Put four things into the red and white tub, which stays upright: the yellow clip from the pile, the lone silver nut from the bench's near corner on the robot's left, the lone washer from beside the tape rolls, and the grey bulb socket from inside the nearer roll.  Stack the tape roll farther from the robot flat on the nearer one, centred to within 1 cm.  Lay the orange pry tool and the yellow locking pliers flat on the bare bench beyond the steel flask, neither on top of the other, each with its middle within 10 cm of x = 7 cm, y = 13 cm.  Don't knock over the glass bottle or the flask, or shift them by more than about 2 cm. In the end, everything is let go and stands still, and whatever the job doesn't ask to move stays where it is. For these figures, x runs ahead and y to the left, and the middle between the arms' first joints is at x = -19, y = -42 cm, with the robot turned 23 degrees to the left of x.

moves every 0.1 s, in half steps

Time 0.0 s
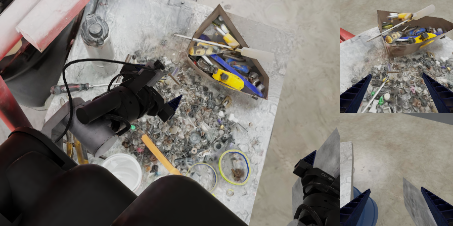C578 R603758273544557569585498447104e532723176 L503761326561559553565500424104e414716245

L499506503498508508460
L498510505496516518460
L494516515493528533460
L494524517490540547460e491498665
L494522526490544551469e512488681
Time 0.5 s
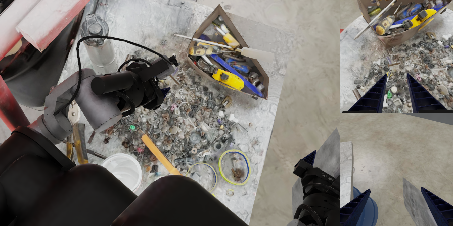C578 R603758273544557569585498447104e532723176 L501766327552579533544509410035e413716268

L494524526488546552486
L493526524488546552500
L491528525489544554500
L493524520490540547500
L495520519490534540500
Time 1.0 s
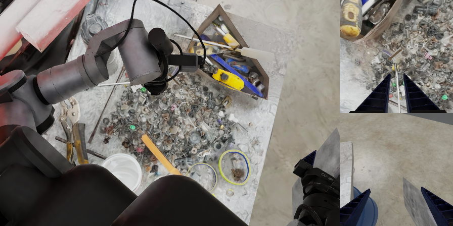C578 R603758273544557569585498447104e532723176 L498773332518598508500509400027e428710300

L496516514493522529500
L499508510496512518500
L498504501498506508500e511482524
Le498486517
hold
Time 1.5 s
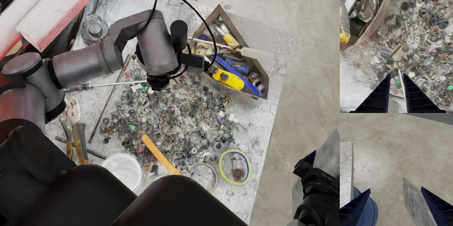C578 R603758273544557569585498447104e532723176 L498775333507600505490505401027e435706307

hold
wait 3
L500506500
L501512502504500500500
L500512500
L499512494504500500500
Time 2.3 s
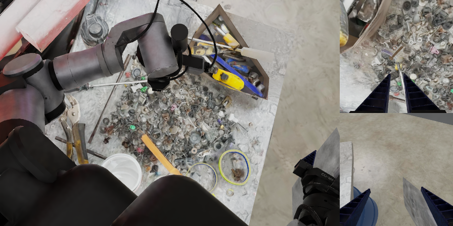C578 R603758273544557569585498447104e532723176 L498776334507599508491508401027e435707307

L501512497e490492506
L502512495503500498500e490490508
L498510501
L499512498
L496512497
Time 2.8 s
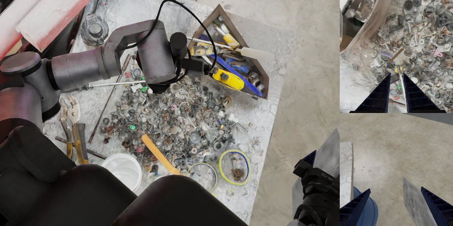C578 R603758273544557569585498447104e532723176 L498779334508599510491511401027e434706307

L498512497
L498514497
L498514497
L498514497
L498514497e502496503
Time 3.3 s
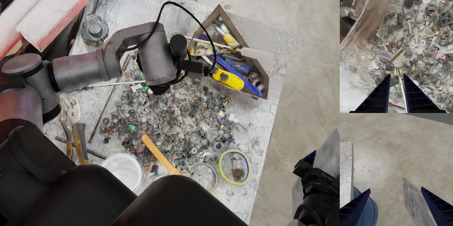C578 R603758273544557569585498447104e532723176 L498782334509599510491511401027e434707306

L496512497e500496504
L498508501
L501508502
L500508500
L502508499
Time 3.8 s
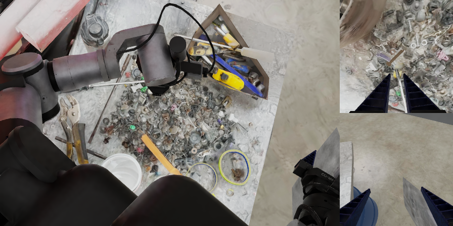C578 R603758273544557569585498447104e532723176 L498784334508599510491511401027e434706307

L501506497
hold
L499502498498502501473
L501502497498502501473
L502500499500500500487
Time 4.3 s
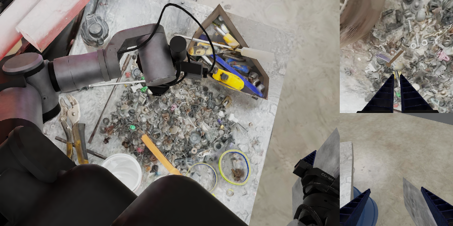C578 R603758273544557569585498447104e532723176 L498784334508599510491510401013e434706307

L501500497500500500488
L501500497500500500488
hold
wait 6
L503492501
L508482502
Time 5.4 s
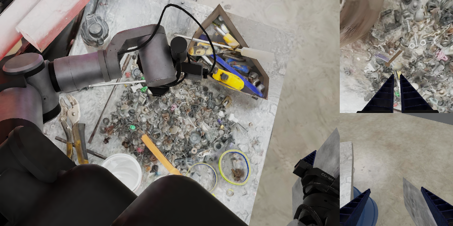C578 R603758273544557569585498447104e532723176 L498784333507599509491510401013e435706307

L528482505
L543488508
L530472504
L511452503
L492442482498494501490
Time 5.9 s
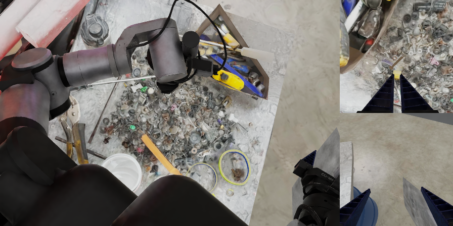C578 R603758273544557569585498447104e532723176 L503776333507599509492509401013e438705309

L477442458496486505490
L454448425490478508490e466484510
L439450403489472509490e458482507
L432458391488472511490
L439466383487472510490
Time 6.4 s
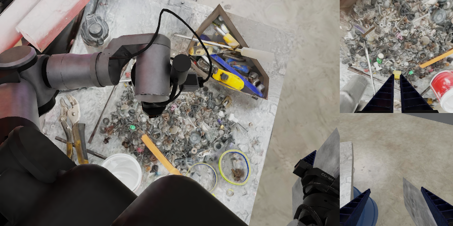C578 R603758273544557569585498447104e532723176 L489764310498600500517500402013e431703309

L445474380487472510490
L442482379486472512490e474472515
L445486377485472511490
L449488380487474510490
L453496391489478509490e483504491
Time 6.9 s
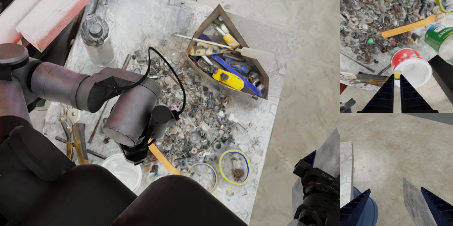C578 R603758273544557569585498447104e532723176 L476760278490598486545492411013e425701309

L460502408490482506490
L470532434493488504490
L478560453495494503490e482504487
L482576467e487496498
L483582482
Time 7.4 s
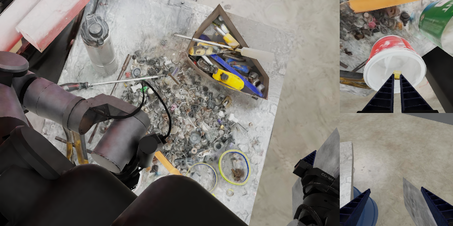C578 R603758273544557569585498447104e532723176 L470772265490598481552489415013e421702306

L487560489
L490538490
L498518497e503496505
L497508499e503494510
L500502504
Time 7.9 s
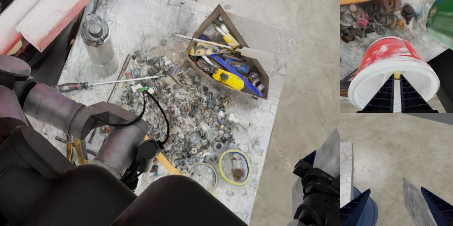C578 R603758273544557569585498447104e532723176 L468779263489597480552489416013e421703305

hold
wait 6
L500500500500500500515
L500500500500500500515
L500500500500500500511
hold
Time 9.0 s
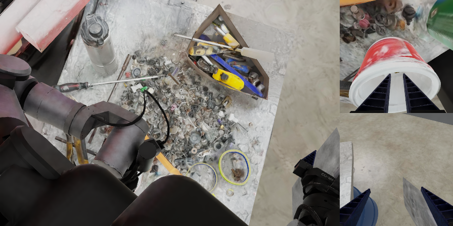C578 R603758273544557569585498447104e532723176 L468779263489597480552489415026e421703305

hold
hold
hold
L502484503
L504466507
L511434516
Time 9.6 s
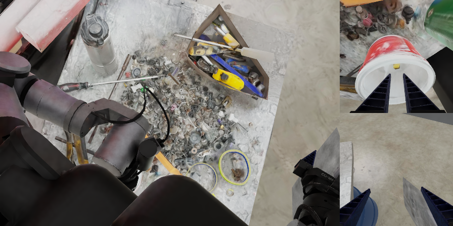C578 R603758273544557569585498447104e532723176 L468774264488597480553489416026e422702307

L514410522502498499500e523458549
L530424529507478496500e525456548
L540448535511462499500
L545474532512446500500
L555490533515434498500
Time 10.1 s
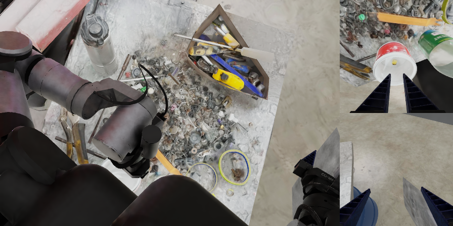C578 R603758273544557569585498447104e532723176 L477760271494599484578495438026e427696314

L552500533516430500500e523492512
L549504530514430501500e528490517
L548508533514434501500
L546514525512432500500
L541524521512430500500
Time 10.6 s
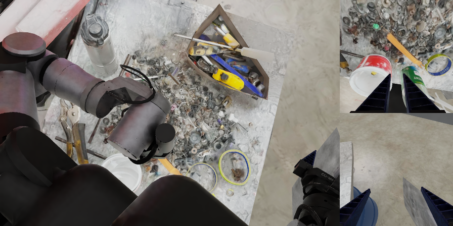C578 R603758273544557569585498447104e532723176 L490762279500600496600500500026e433699313

L534534516510430501500e523516492
L525552504505432502500e517516490
L522564502504436503500
L509564491499446503500
L503558489498458501500
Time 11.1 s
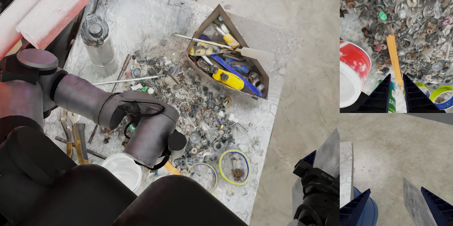C578 R603758273544557569585498447104e532723176 L497776280501600500584499555026e435705308

L499542489498472501500e498512488
L498526492499484503500e504502500
L500510500501494502500
hold
hold
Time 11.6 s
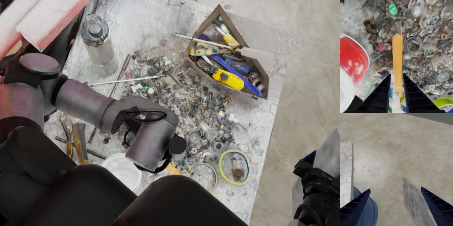C578 R603758273544557569585498447104e532723176 L496780279499600500577501564026e435707307

hold
L501504502
L497510504
L496510505
L494512501
L496514500
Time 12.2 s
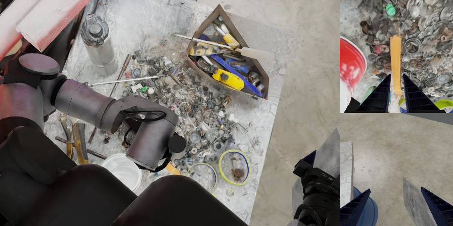C578 R603758273544557569585498447104e532723176 L496782280500600500577500564026e435707307

L495512498e500492509
L496508497e503492510
L499506503
L498506501
L498506501
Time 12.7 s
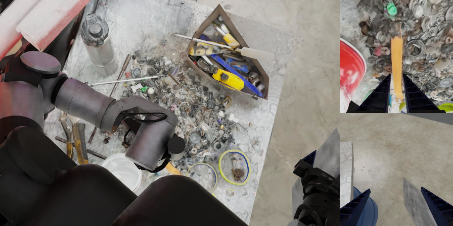C578 R603758273544557569585498447104e532723176 L496784280500600500577500564026e435706307

L500506500
hold
L499502498500502500473
L499500498500502500473
L499500498500500500480
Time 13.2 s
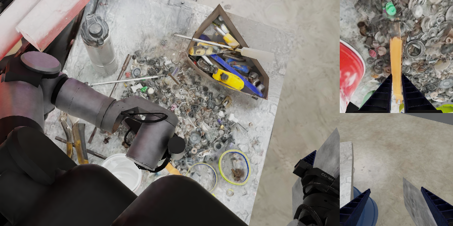C578 R603758273544557569585498447104e532723176 L496785280500600500577500564020e435706307

L499500498500500500481
L499500498500500500481
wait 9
L499480503
L499462507
L503440537501506497490
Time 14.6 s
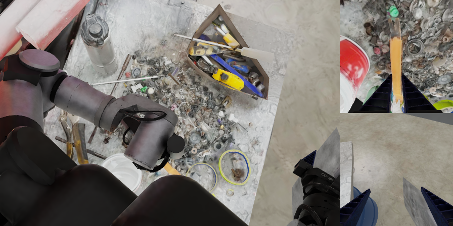C578 R603758273544557569585498447104e532723176 L495780281499600499578501563020e435703309

L501430559501510497490
L501428593503518498490
L500430615502526499490
L503444633503542498490
L506458638505556497490
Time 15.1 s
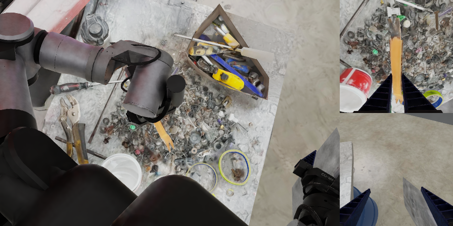C578 R603758273544557569585498447104e532723176 L494764305499600499593501536020e431687320

L507472631505564497490
L509482628505570497490
L507486624504572500490
L506486625504572500490
L506486622504572500490
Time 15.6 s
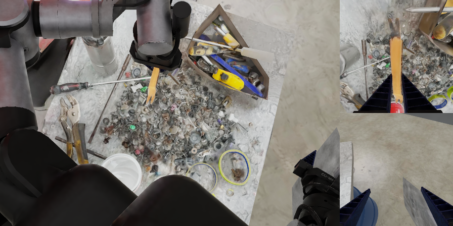C578 R603758273544557569585498447104e532723176 L495760336501600502594500467020e434677325

L505486623504572500490
L508490617503570498490
L506492613503566498490
L500512591502556499490
L496528571502546499490e541518495
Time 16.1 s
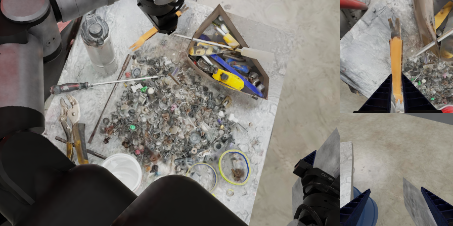C578 R603758273544557569585498447104e532723176 L496761363503600503556501417020e444676326

L487562542501536502490
L484588525501528502490
L478590510497520504490
L479574507499514503490
L488548507501506502490
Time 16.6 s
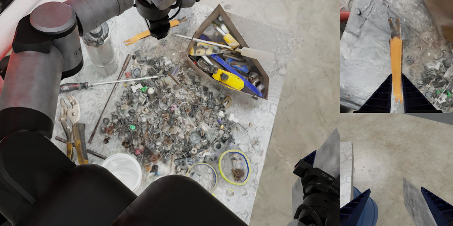C578 R603758273544557569585498447104e532723176 L493780367502600502535501406020e452685323

L492532502501502502490
L497522504
L497520504
L497512504
L497502504
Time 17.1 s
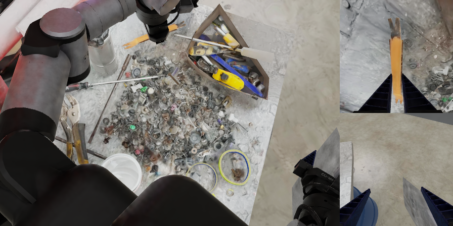C578 R603758273544557569585498447104e532723176 L492785367501600502535501406020e455687321

L500498504
L500498504
L500498504
L500498504
L500498504
L500498504
L499498503
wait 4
L501500502500500500514
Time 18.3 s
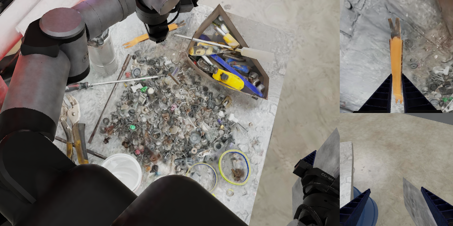C578 R603758273544557569585498447104e532723176 L492785367501600502535501406021e455687322

L501500502500500500512
L500500500500500500509
hold
hold
hold
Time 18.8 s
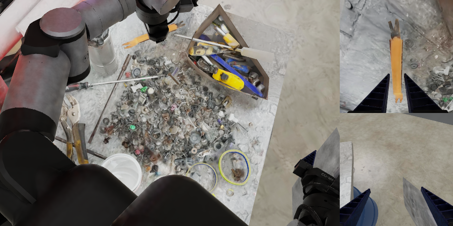C578 R603758273544557569585498447104e532723176 L492785367501600502535501406031e454686322

L497482499
L494466497
L493440483
L496422468
L512430439
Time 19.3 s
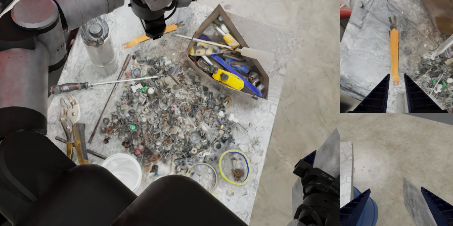C578 R603758273544557569585498447104e532723176 L491771363501600503536502407031e444681325

L522450412497504499500
L532468388496506500508
L538476383498506501508
L543488375498506501500e505524493
L540494375e519534489
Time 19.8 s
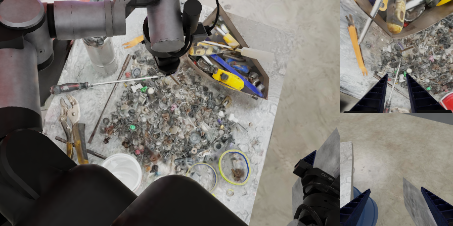C578 R603758273544557569585498447104e532723176 L499764335500600502535501406038e440681324

L546500373497504502500
L546502378497506502500
L548504377
L546504381
L546504378499504503500
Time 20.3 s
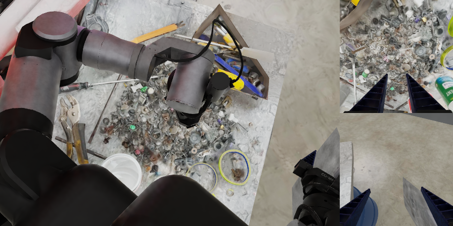C578 R603758273544557569585498447104e532723176 L511765303499600500534500406038e452690320

L547504380
L547506382
L540510386498504501500e581508469
L528524402e569502471
L518536421501504502500
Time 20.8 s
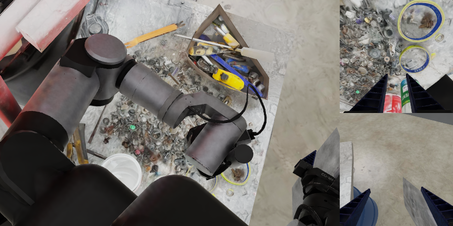C578 R603758273544557569585498447104e532723176 L521769275498600499532500405038e470696312

L502548435
L496554443
L491544464e514510483
L492528477499502503500e512498493
L500512496
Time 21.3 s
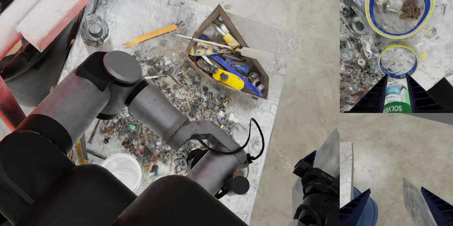C578 R603758273544557569585498447104e532723176 L520779264497600499531500405038e475700306

L501504497
hold
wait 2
L501504502
L502510503
L502510503
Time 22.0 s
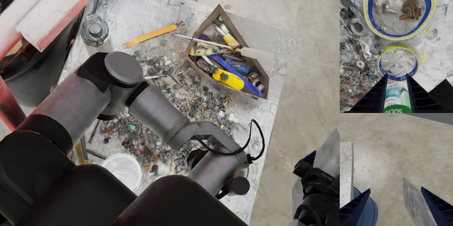C578 R603758273544557569585498447104e532723176 L520780265497600499531500405038e475700305

L498512501
L497514499
L496512497
L499512498
L499514498e503498501
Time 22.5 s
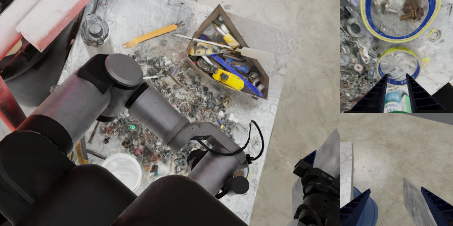C578 R603758273544557569585498447104e532723176 L520783265497600499531500405038e475701305

L497514499e503498501
L498508501
L500504500500498500461
L500502500498500501461
L499500498498500501473
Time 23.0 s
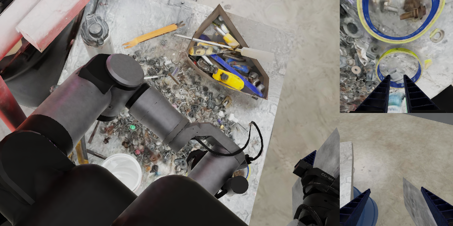C578 R603758273544557569585498447104e532723176 L520785265497600499531500405028e475700305

L499500498500500500473
L499500498500500500473
hold
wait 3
L502482499
L504466500
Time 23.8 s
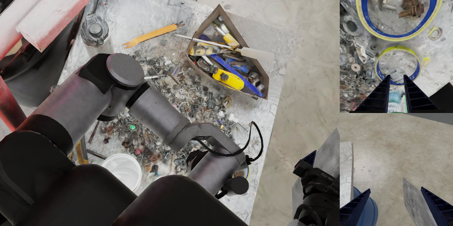C578 R603758273544557569585498447104e532723176 L520783264496600498531500405028e475699306

L509432511498496501490
L507408521497494502490
L502414540496494500490
L491432553496492500490
L471454576497492502490e453450556
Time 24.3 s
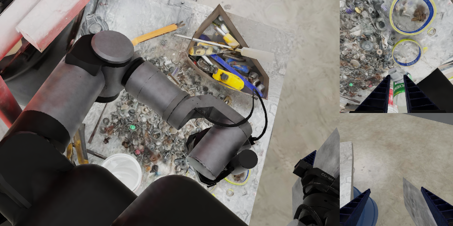C578 R603758273544557569585498447104e532723176 L518764273494600494536496407028e471691314

L459468587495492503490e435448557
L439480568495490503490
L429486537492490502490
L405490493491490505490
L391490469491488505490
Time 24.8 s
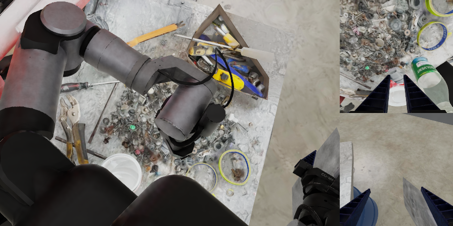C578 R603758273544557569585498447104e532723176 L499760283491599488546493411028e452684323

L386492444491492505490
L390492438493492504490
L405500441492494502490
L420508451493494504490
L445534462495496503490
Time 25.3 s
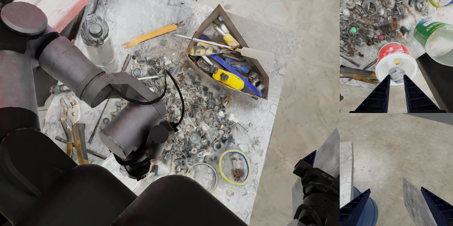C578 R603758273544557569585498447104e532723176 L476761270490598481552489415028e434684323

L465556469
L476570477
L485572481
L489554488
L491534491
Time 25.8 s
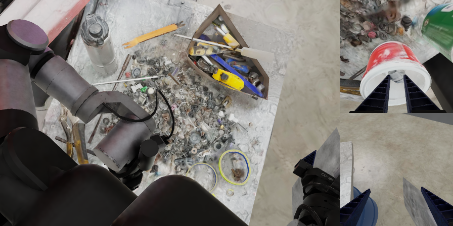C578 R603758273544557569585498447104e532723176 L471776265489597480552489415028e431691318

L496516497
L497506499
hold
hold
L500500500500500500514
L500500500500500500508
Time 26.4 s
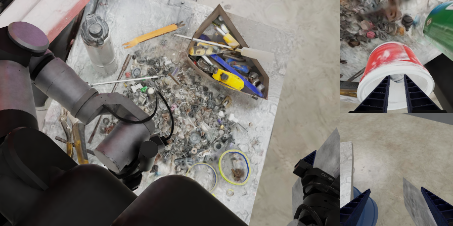C578 R603758273544557569585498447104e532723176 L471777265489597480552489415032e431692317

L500500500500500500505
hold
hold
hold
hold
L502484503
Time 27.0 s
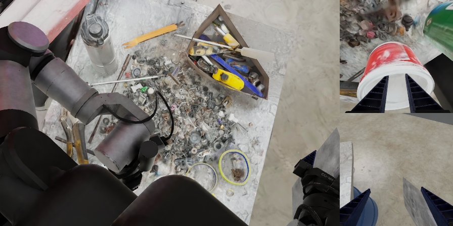C578 R603758273544557569585498447104e532723176 L471776265489597480552488415035e431691318

L504466507
L512434518
L518414524
L540432535504504495500
L557456541506506494500
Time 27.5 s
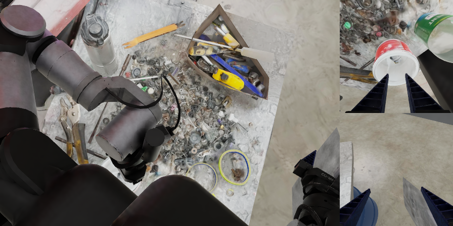C578 R603758273544557569585498447104e532723176 L476761270489597480551489415035e435685322

L585480554509508491500
L608496566510510490500
L615502567510512490500
L618504565510512490500
L623510548511510491500
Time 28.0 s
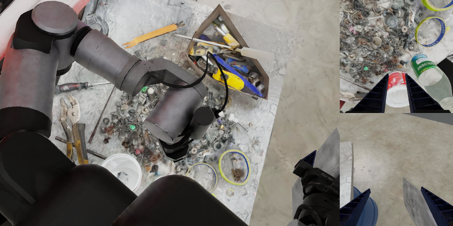C578 R603758273544557569585498447104e532723176 L503761284496599489540491409035e452684323

L627514535513510490500
L625522511510512490500
L622528494510512490500
L607532482510512492500
L592534481508510493500
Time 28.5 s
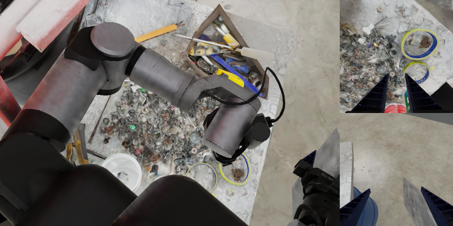C578 R603758273544557569585498447104e532723176 L534768283504600498528497404035e475688314

L567546488508508493500
L545556495508506493500
L522546499505504497500e512526473
L509532500e504522482
L503514501
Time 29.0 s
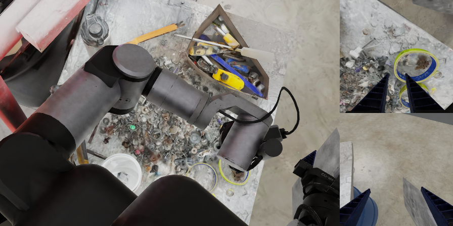C578 R603758273544557569585498447104e532723176 L543778282508600502524500403035e482693307

L501504502
hold
hold
L503506501500502500487
L504510503500502500487
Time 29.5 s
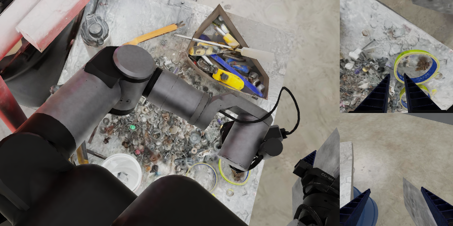C578 R603758273544557569585498447104e532723176 L543779282508600502523500403026e482693306

L501510502500500500493
L501512502
L500514500
L500512500
L500510500
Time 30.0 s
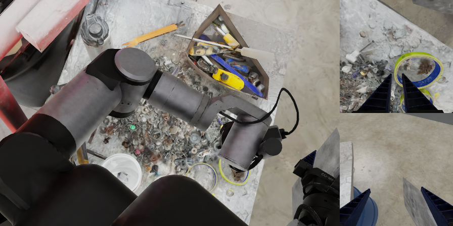C578 R603758273544557569585498447104e532723176 L544781282508600502523500403022e482694305

L500512500
L500512500
L500506500500500500478
L500502500500500500478
L498500501500500500491
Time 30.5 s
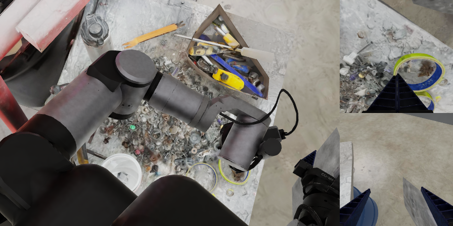C578 R603758273544557569585498447104e532723176 L544783282508600501523500403003e482695305

hold
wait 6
L499482498
L499464498
L490452494
L475452489
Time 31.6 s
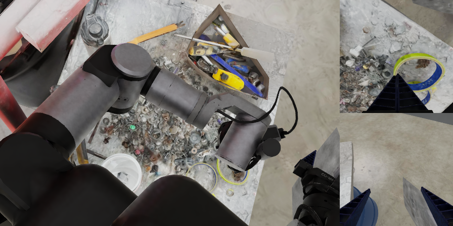C578 R603758273544557569585498447104e532723176 L541776281508600502524500403003e480693308

L441470476
L417486466
L414500465
L431502470
L455510481e468520500
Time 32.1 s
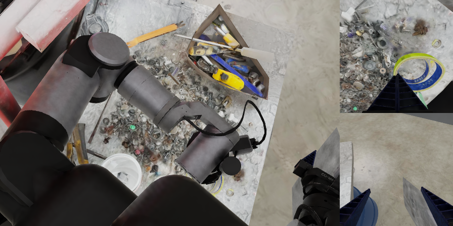C578 R603758273544557569585498447104e532723176 L523774275508600502524500403003e470694313

L475520489e480520493
L493522495
L498522497
L500512500
L500504500
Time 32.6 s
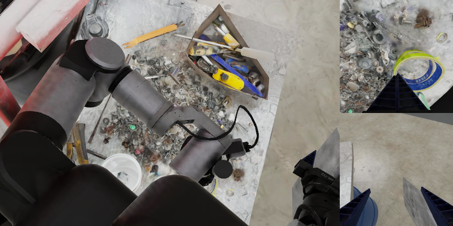C578 R603758273544557569585498447104e532723176 L521778274508600502523500403003e467697312

hold
hold
L502500499500500500518
L502500499500500500518
L502500499500500500512
hold
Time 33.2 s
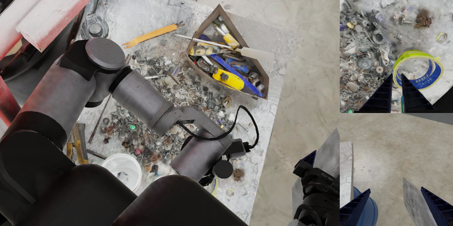C578 R603758273544557569585498447104e532723176 L521779274508600502523500403019e467697312

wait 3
L500484500
L500468500
L512460493501506497513
L520462487501512497513
L543476462499528494507
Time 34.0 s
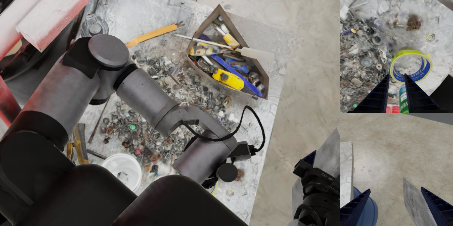C578 R603758273544557569585498447104e532723176 L524772271509600501516499401032e471695312

L562490447500542491500
L569498439500546491500
L570500440500546491500
L554514454500542491500
L538526470501538493500
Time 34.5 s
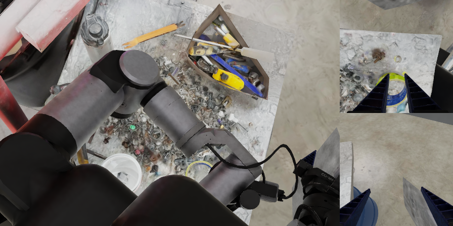C578 R603758273544557569585498447104e532723176 L540772257517598494475498403032e484694304

L520542487502534495500
L510550494500532496500
L500542500501520497500
L498528501499510498500
L499512498
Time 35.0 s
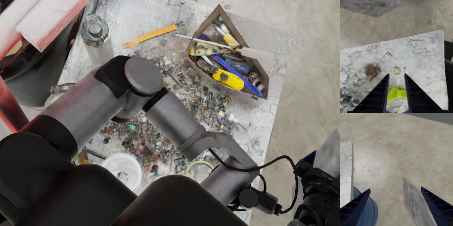C578 R603758273544557569585498447104e532723176 L542781255519598490455500411032e484696302

L497506502
hold
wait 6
L501504497
L503510498
L503508498
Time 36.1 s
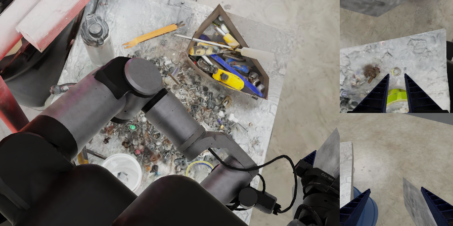C578 R603758273544557569585498447104e532723176 L542783255518598490455499411032e484696302

L502508499
L501510497
L499508498
L500504500
L502504499
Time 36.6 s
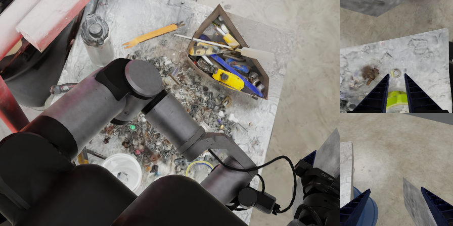C578 R603758273544557569585498447104e532723176 L542784255518598490455499411032e484697301

L502504499
L501504497
L502504499
hold
L500504500
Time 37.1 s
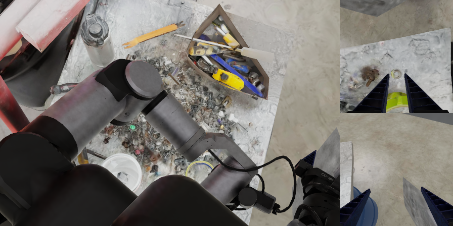C578 R603758273544557569585498447104e532723176 L542785255518598490455500410032e484697301

L499504498
L500500500
hold
L500498500
L498496501
hold
L500498500500500500468
L502498499500500500468
L502498499500500500482
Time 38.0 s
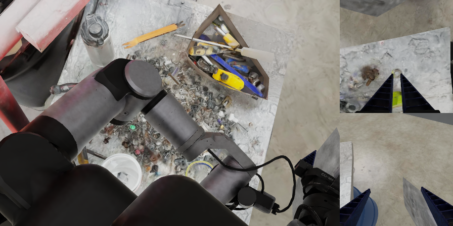C578 R603758273544557569585498447104e532723176 L542785255519598490455499411016e484697301

L500498500500500500485
L500498500500500500485
L502498499500500500485
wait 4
L500482500499496503490
L499466503499492503490
L500434504498482505490
L494412510497474511490
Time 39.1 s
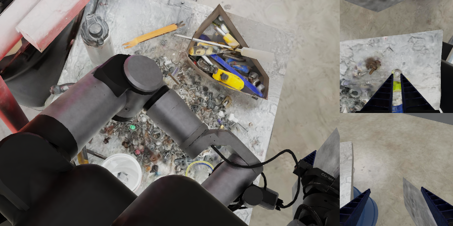C578 R603758273544557569585498447104e532723176 L541776256514599491465496406016e484694304

L485418527496474509490
L466436546498474508490
L440460570497470511490
L427474582495470512490
L414482589496468514490
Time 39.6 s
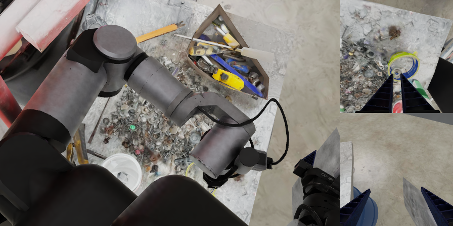C578 R603758273544557569585498447104e532723176 L527763272506599490492491401016e473688315

L412482584496466514490e405490544
L400484563494464515490e402492534
L389484539494460517490
L384486501495462516490
L381490472494464515490
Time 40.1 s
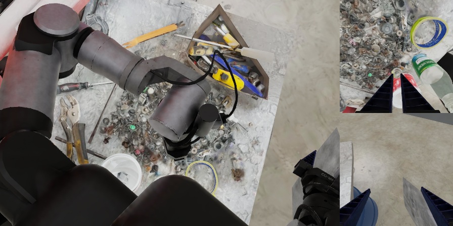C578 R603758273544557569585498447104e532723176 L500759283496599486529488405016e449685323

L383492446494470515490
L389494440496470514490
L407502444494478510490
L423510452496482509490
L449536462497488506490
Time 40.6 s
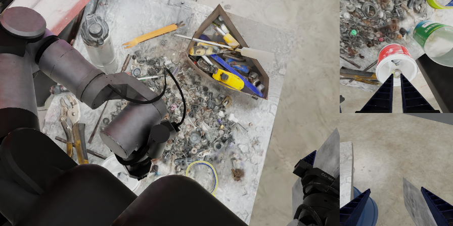C578 R603758273544557569585498447104e532723176 L476761270490598482551489415016e434687321

L464560468497494504490
L477572476
L483572477
L489554488
L490534490
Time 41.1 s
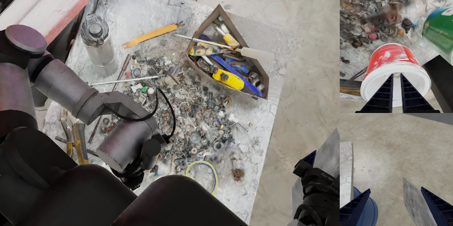C578 R603758273544557569585498447104e532723176 L472776266489598481553489416016e430694316

L497516495
L498506497
hold
hold
hold
L499500498500500500514
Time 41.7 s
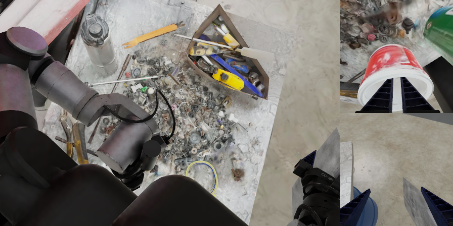C578 R603758273544557569585498447104e532723176 L472777266489598481553489416017e430694316

L499500498500500500510
L499500498500500500506
hold
hold
hold
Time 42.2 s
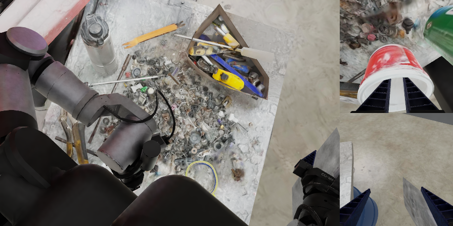C578 R603758273544557569585498447104e532723176 L472777265489598481553489416025e430694316

L501482502
L503464505
L510434517
L511414524
L498432538502502495500
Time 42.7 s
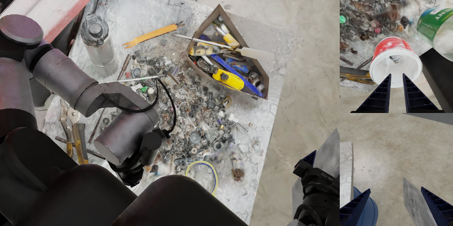C578 R603758273544557569585498447104e532723176 L472764268489597480553489416025e428686319

L480456546501502493500
L447482561502502492500
L424500577501502490500
L401514578502500492500
L396520576506500494500
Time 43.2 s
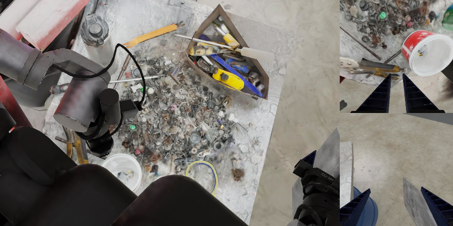C578 R603758273544557569585498447104e532723176 L455762286497598482549485414025e407661317

L387528565509498500500
L384536555513496502500
L388544542514496504500
L395548533512496505500
L422554525510494506500
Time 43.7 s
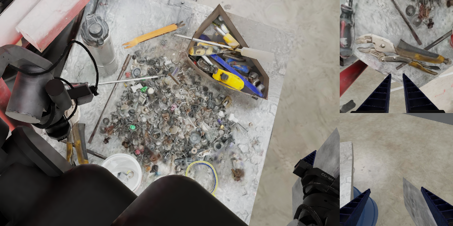C578 R603758273544557569585498447104e532723176 L429773298497600493550496414025e400646311

L444560522510494506500
L475546512505498502500
L482530508504498503500
L494514506
L496504500
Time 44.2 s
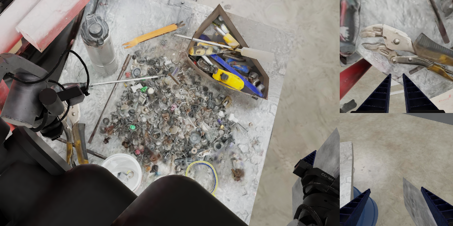C578 R603758273544557569585498447104e532723176 L424781301495600497552500415025e398653311

hold
hold
L499506503500496500500
L499512503500494500500
L501512502500492500500
L501506502
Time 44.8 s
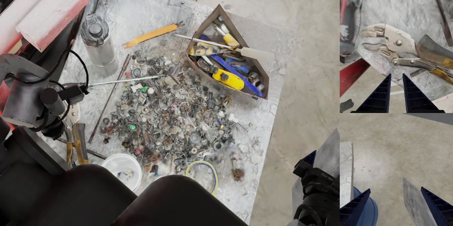C578 R603758273544557569585498447104e532723176 L424783301495600497555500417025e398655311

L501508502500496500500
L501512502500494500500
L501512502500492500500
L501506502500494500475
L503502501500498500475
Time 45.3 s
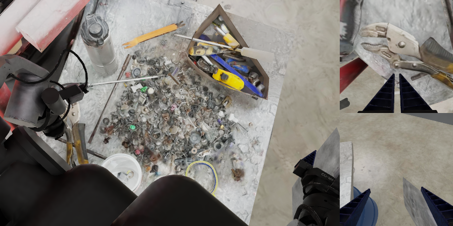C578 R603758273544557569585498447104e532723176 L424785301495600497559500419010e398657311

L503500501502500499489
L501500502502500499492
L501500502499500498492
L501500502499500498492
hold
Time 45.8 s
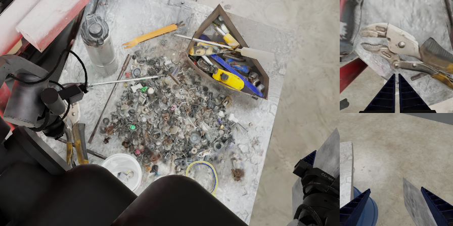C578 R603758273544557569585498447104e532723176 L424785301496600497559500420009e398656311

hold
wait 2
L506480499497502499492
L509462495
L531434490494504497492
L548416480488506495492
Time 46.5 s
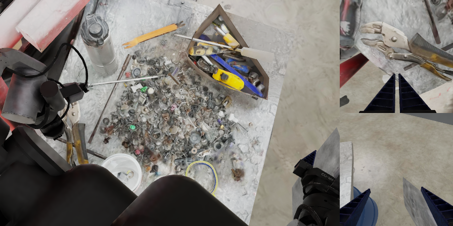C578 R603758273544557569585498447104e532723176 L426775298496600492558496419009e400650311

L585426476488508495492
L607442466488508495492
L624454451490510494492
L619458443492508498492
L614466425491506500492
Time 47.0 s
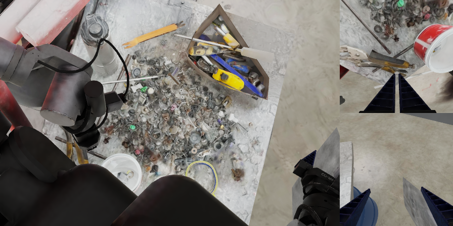C578 R603758273544557569585498447104e532723176 L452762286495598482555487417009e406658316

L605474417496506505492
L587484417498506505492e591644516
L572490428500506504492e598624503
L545522445
L524552461499502503492
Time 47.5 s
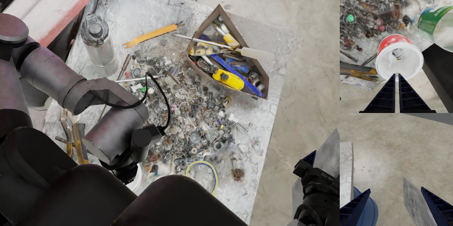C578 R603758273544557569585498447104e532723176 L470763268491598481553489416009e425688318

L498570471
L491578480
L488560486
L491536491
L498516497
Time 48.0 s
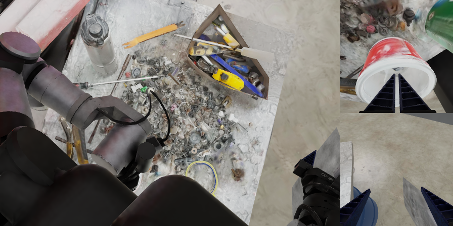C578 R603758273544557569585498447104e532723176 L469777264489597480553489416009e426696314

L499506498
hold
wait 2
L500500500499500498514
L500500500499500498514
L498500501500500500510
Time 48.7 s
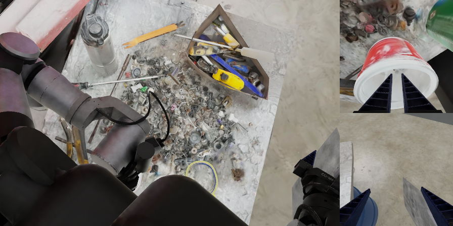C578 R603758273544557569585498447104e532723176 L469778264489597480553489416021e426696313

L501498502
hold
hold
hold
L503480505
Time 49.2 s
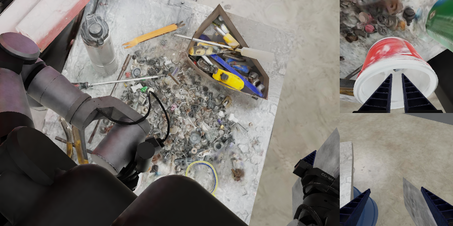C578 R603758273544557569585498447104e532723176 L469777264489597480553489416021e425695314

L505460509
L510432517
L509412525502496499500
L494432538506478499539
L474460549509462500539
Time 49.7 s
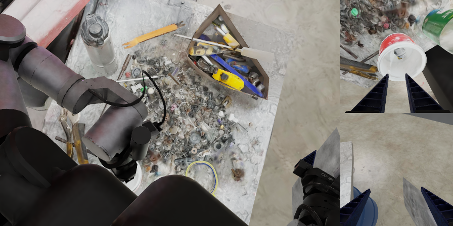C578 R603758273544557569585498447104e532723176 L468761270491598481562491422045e422683318

L445486558509444504524
L431502568511430503505
L421510572512424505500
L423512571512424505500
L434534562516426505528
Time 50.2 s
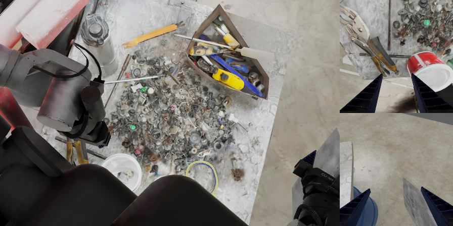C578 R603758273544557569585498447104e532723176 L451762289499599489597498477065e401657313

L441552554519428505528
L457556529515442503515
L468556520517456502500
L482542505510472501500
L484526500505482502500e484530484
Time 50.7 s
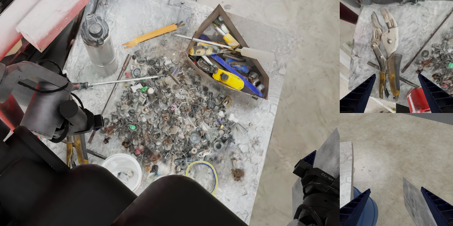C578 R603758273544557569585498447104e532723176 L443775296500600503598500518086e397658309

L493512504503492501500e489518488
L496504497
hold
hold
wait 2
L497506504
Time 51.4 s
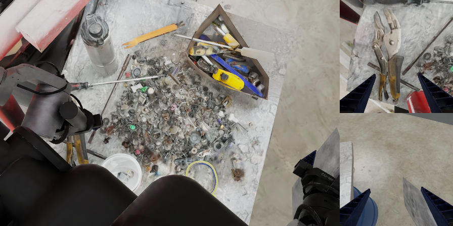C578 R603758273544557569585498447104e532723176 L443776296499600503598500521086e396660308

L497510506
L497510506
L497510504
L497512504
L497510504
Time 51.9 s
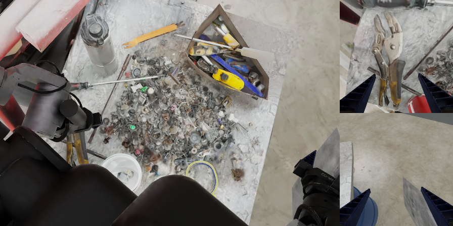C578 R603758273544557569585498447104e532723176 L442778297499600503598500521086e396662307

L499510503
L500512500
L503510501
L501510502
L501512502
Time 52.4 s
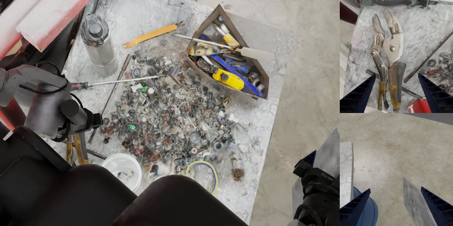C578 R603758273544557569585498447104e532723176 L442781297499600503598500521086e395664307

L501510502
L501504502502500499460
L501500502502500499460
L499500498500500500460
L501500497498500501460
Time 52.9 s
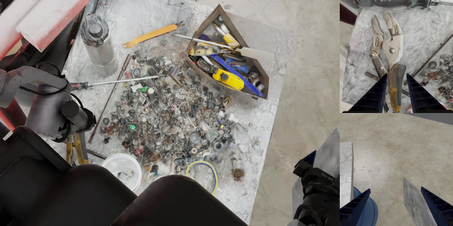C578 R603758273544557569585498447104e532723176 L442782298500600504598500521033e395665307

L501500497498500501460
L500500500500500500475
L500500500500500500475
L500500500500500500475
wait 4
L502482499
L502464499
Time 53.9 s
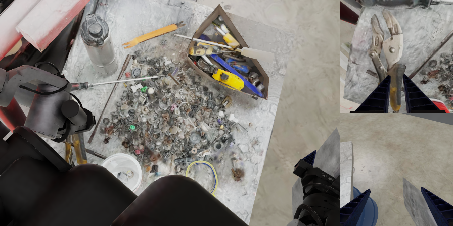C578 R603758273544557569585498447104e532723176 L442780297499600503598500521026e396664308

L525444500497522499490
L546432500495540498490
L575428507494558497490
L585430508492570498490
L605436520493572495490
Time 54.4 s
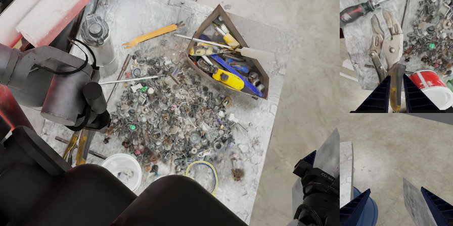C578 R603758273544557569585498447104e532723176 L455763297498600495597501474026e403661314

L613440531495570496490
L618454556502556495490
L619466569505542493490
L615478578506532494490e586556527
L611484580506528494490e591546523
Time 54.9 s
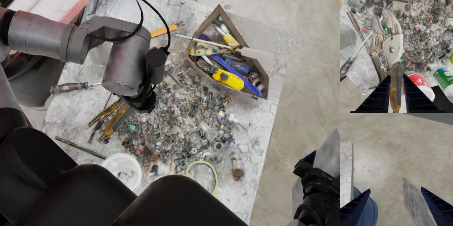C578 R603758273544557569585498447104e532723176 L484755311499600497575498434026e423675322

L609484581506526494490
L608484582507526496490
L603486587507524496490
L597486592506524494490
L569488608505524497490
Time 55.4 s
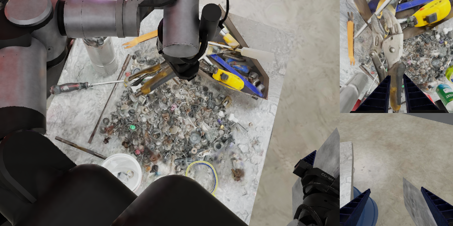C578 R603758273544557569585498447104e532723176 L509752333503600501555499417026e445678326

L548492620505524497490
L512496628506518499490
L484500628506514499490
L457504625506510499490
L445506620504508500490
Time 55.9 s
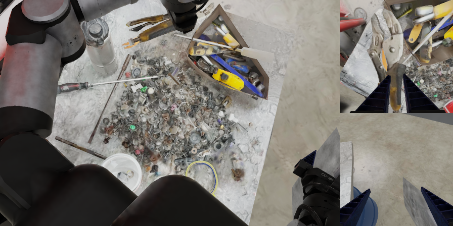C578 R603758273544557569585498447104e532723176 L507753364504600505539503408026e453675326

L438516603504506500490
L439528587504504500490
L436556549503506501490
L433574524
L437582498498504501490
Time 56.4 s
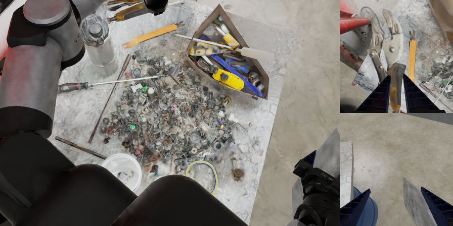C578 R603758273544557569585498447104e532723176 L491766379504600507533505406026e452678326

L443578488
L464558488500502500490
L476540493
L490526499
L489524497
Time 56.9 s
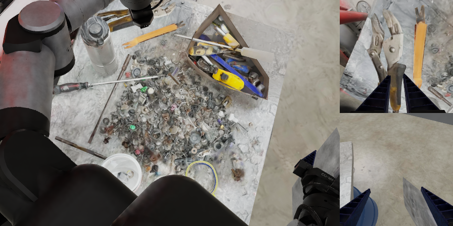C578 R603758273544557569585498447104e532723176 L483779376503600507532505405026e447684324

L490520499
L493518499
L498508501
hold
hold
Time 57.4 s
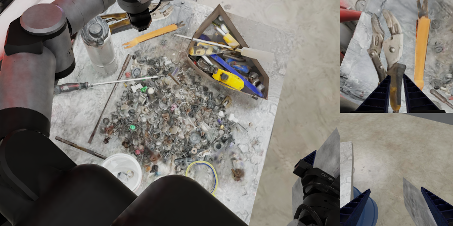C578 R603758273544557569585498447104e532723176 L482782376503600506532505405026e447685323

hold
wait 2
L499498503502500499527
L501500502502500499527
L501502497500500500521
L500504496
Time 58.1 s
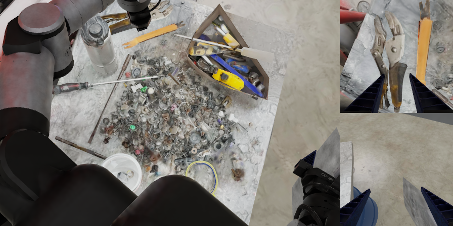C578 R603758273544557569585498447104e532723176 L482781377504600508532506405051e447685323

L500504496
L500504496
L502502495
L502488495
L501472497
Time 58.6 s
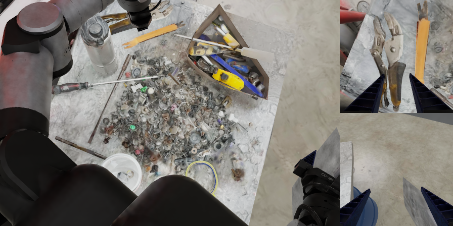C578 R603758273544557569585498447104e532723176 L482780376504600508532506405051e445684324

L503440496
L509414491
L517420481
L522436469
L516460471
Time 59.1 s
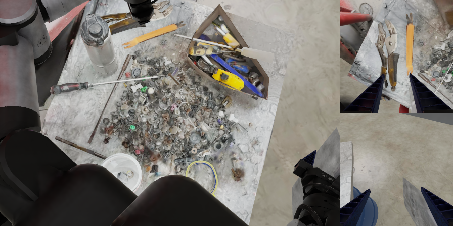C578 R603758273544557569585498447104e532723176 L484762373504600508532506406051e438676326

L509476479
L502492487
L501500493
L498502497
L498502497
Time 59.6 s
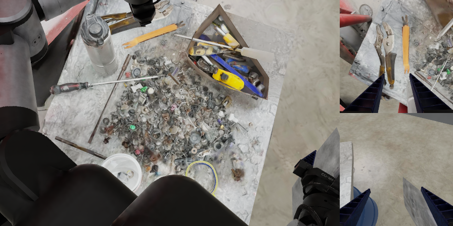C578 R603758273544557569585498447104e532723176 L485760371504600508532506405051e436675326

L498502497
L498502497
L498502497
hold
hold
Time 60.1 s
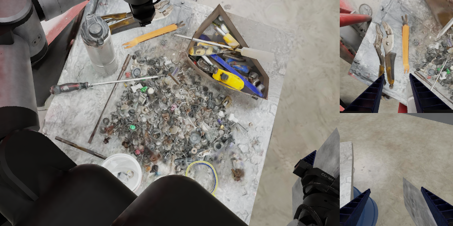C578 R603758273544557569585498447104e532723176 L485760371504600507532506405051e436675326

hold
hold
hold
hold
hold
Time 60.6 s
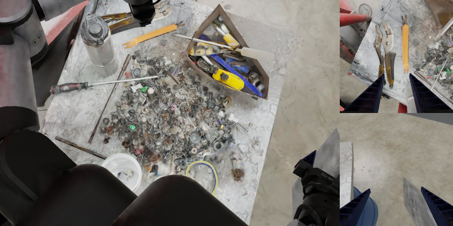C578 R603758273544557569585498447104e532723176 L485760371504600507532506405051e436675326

done
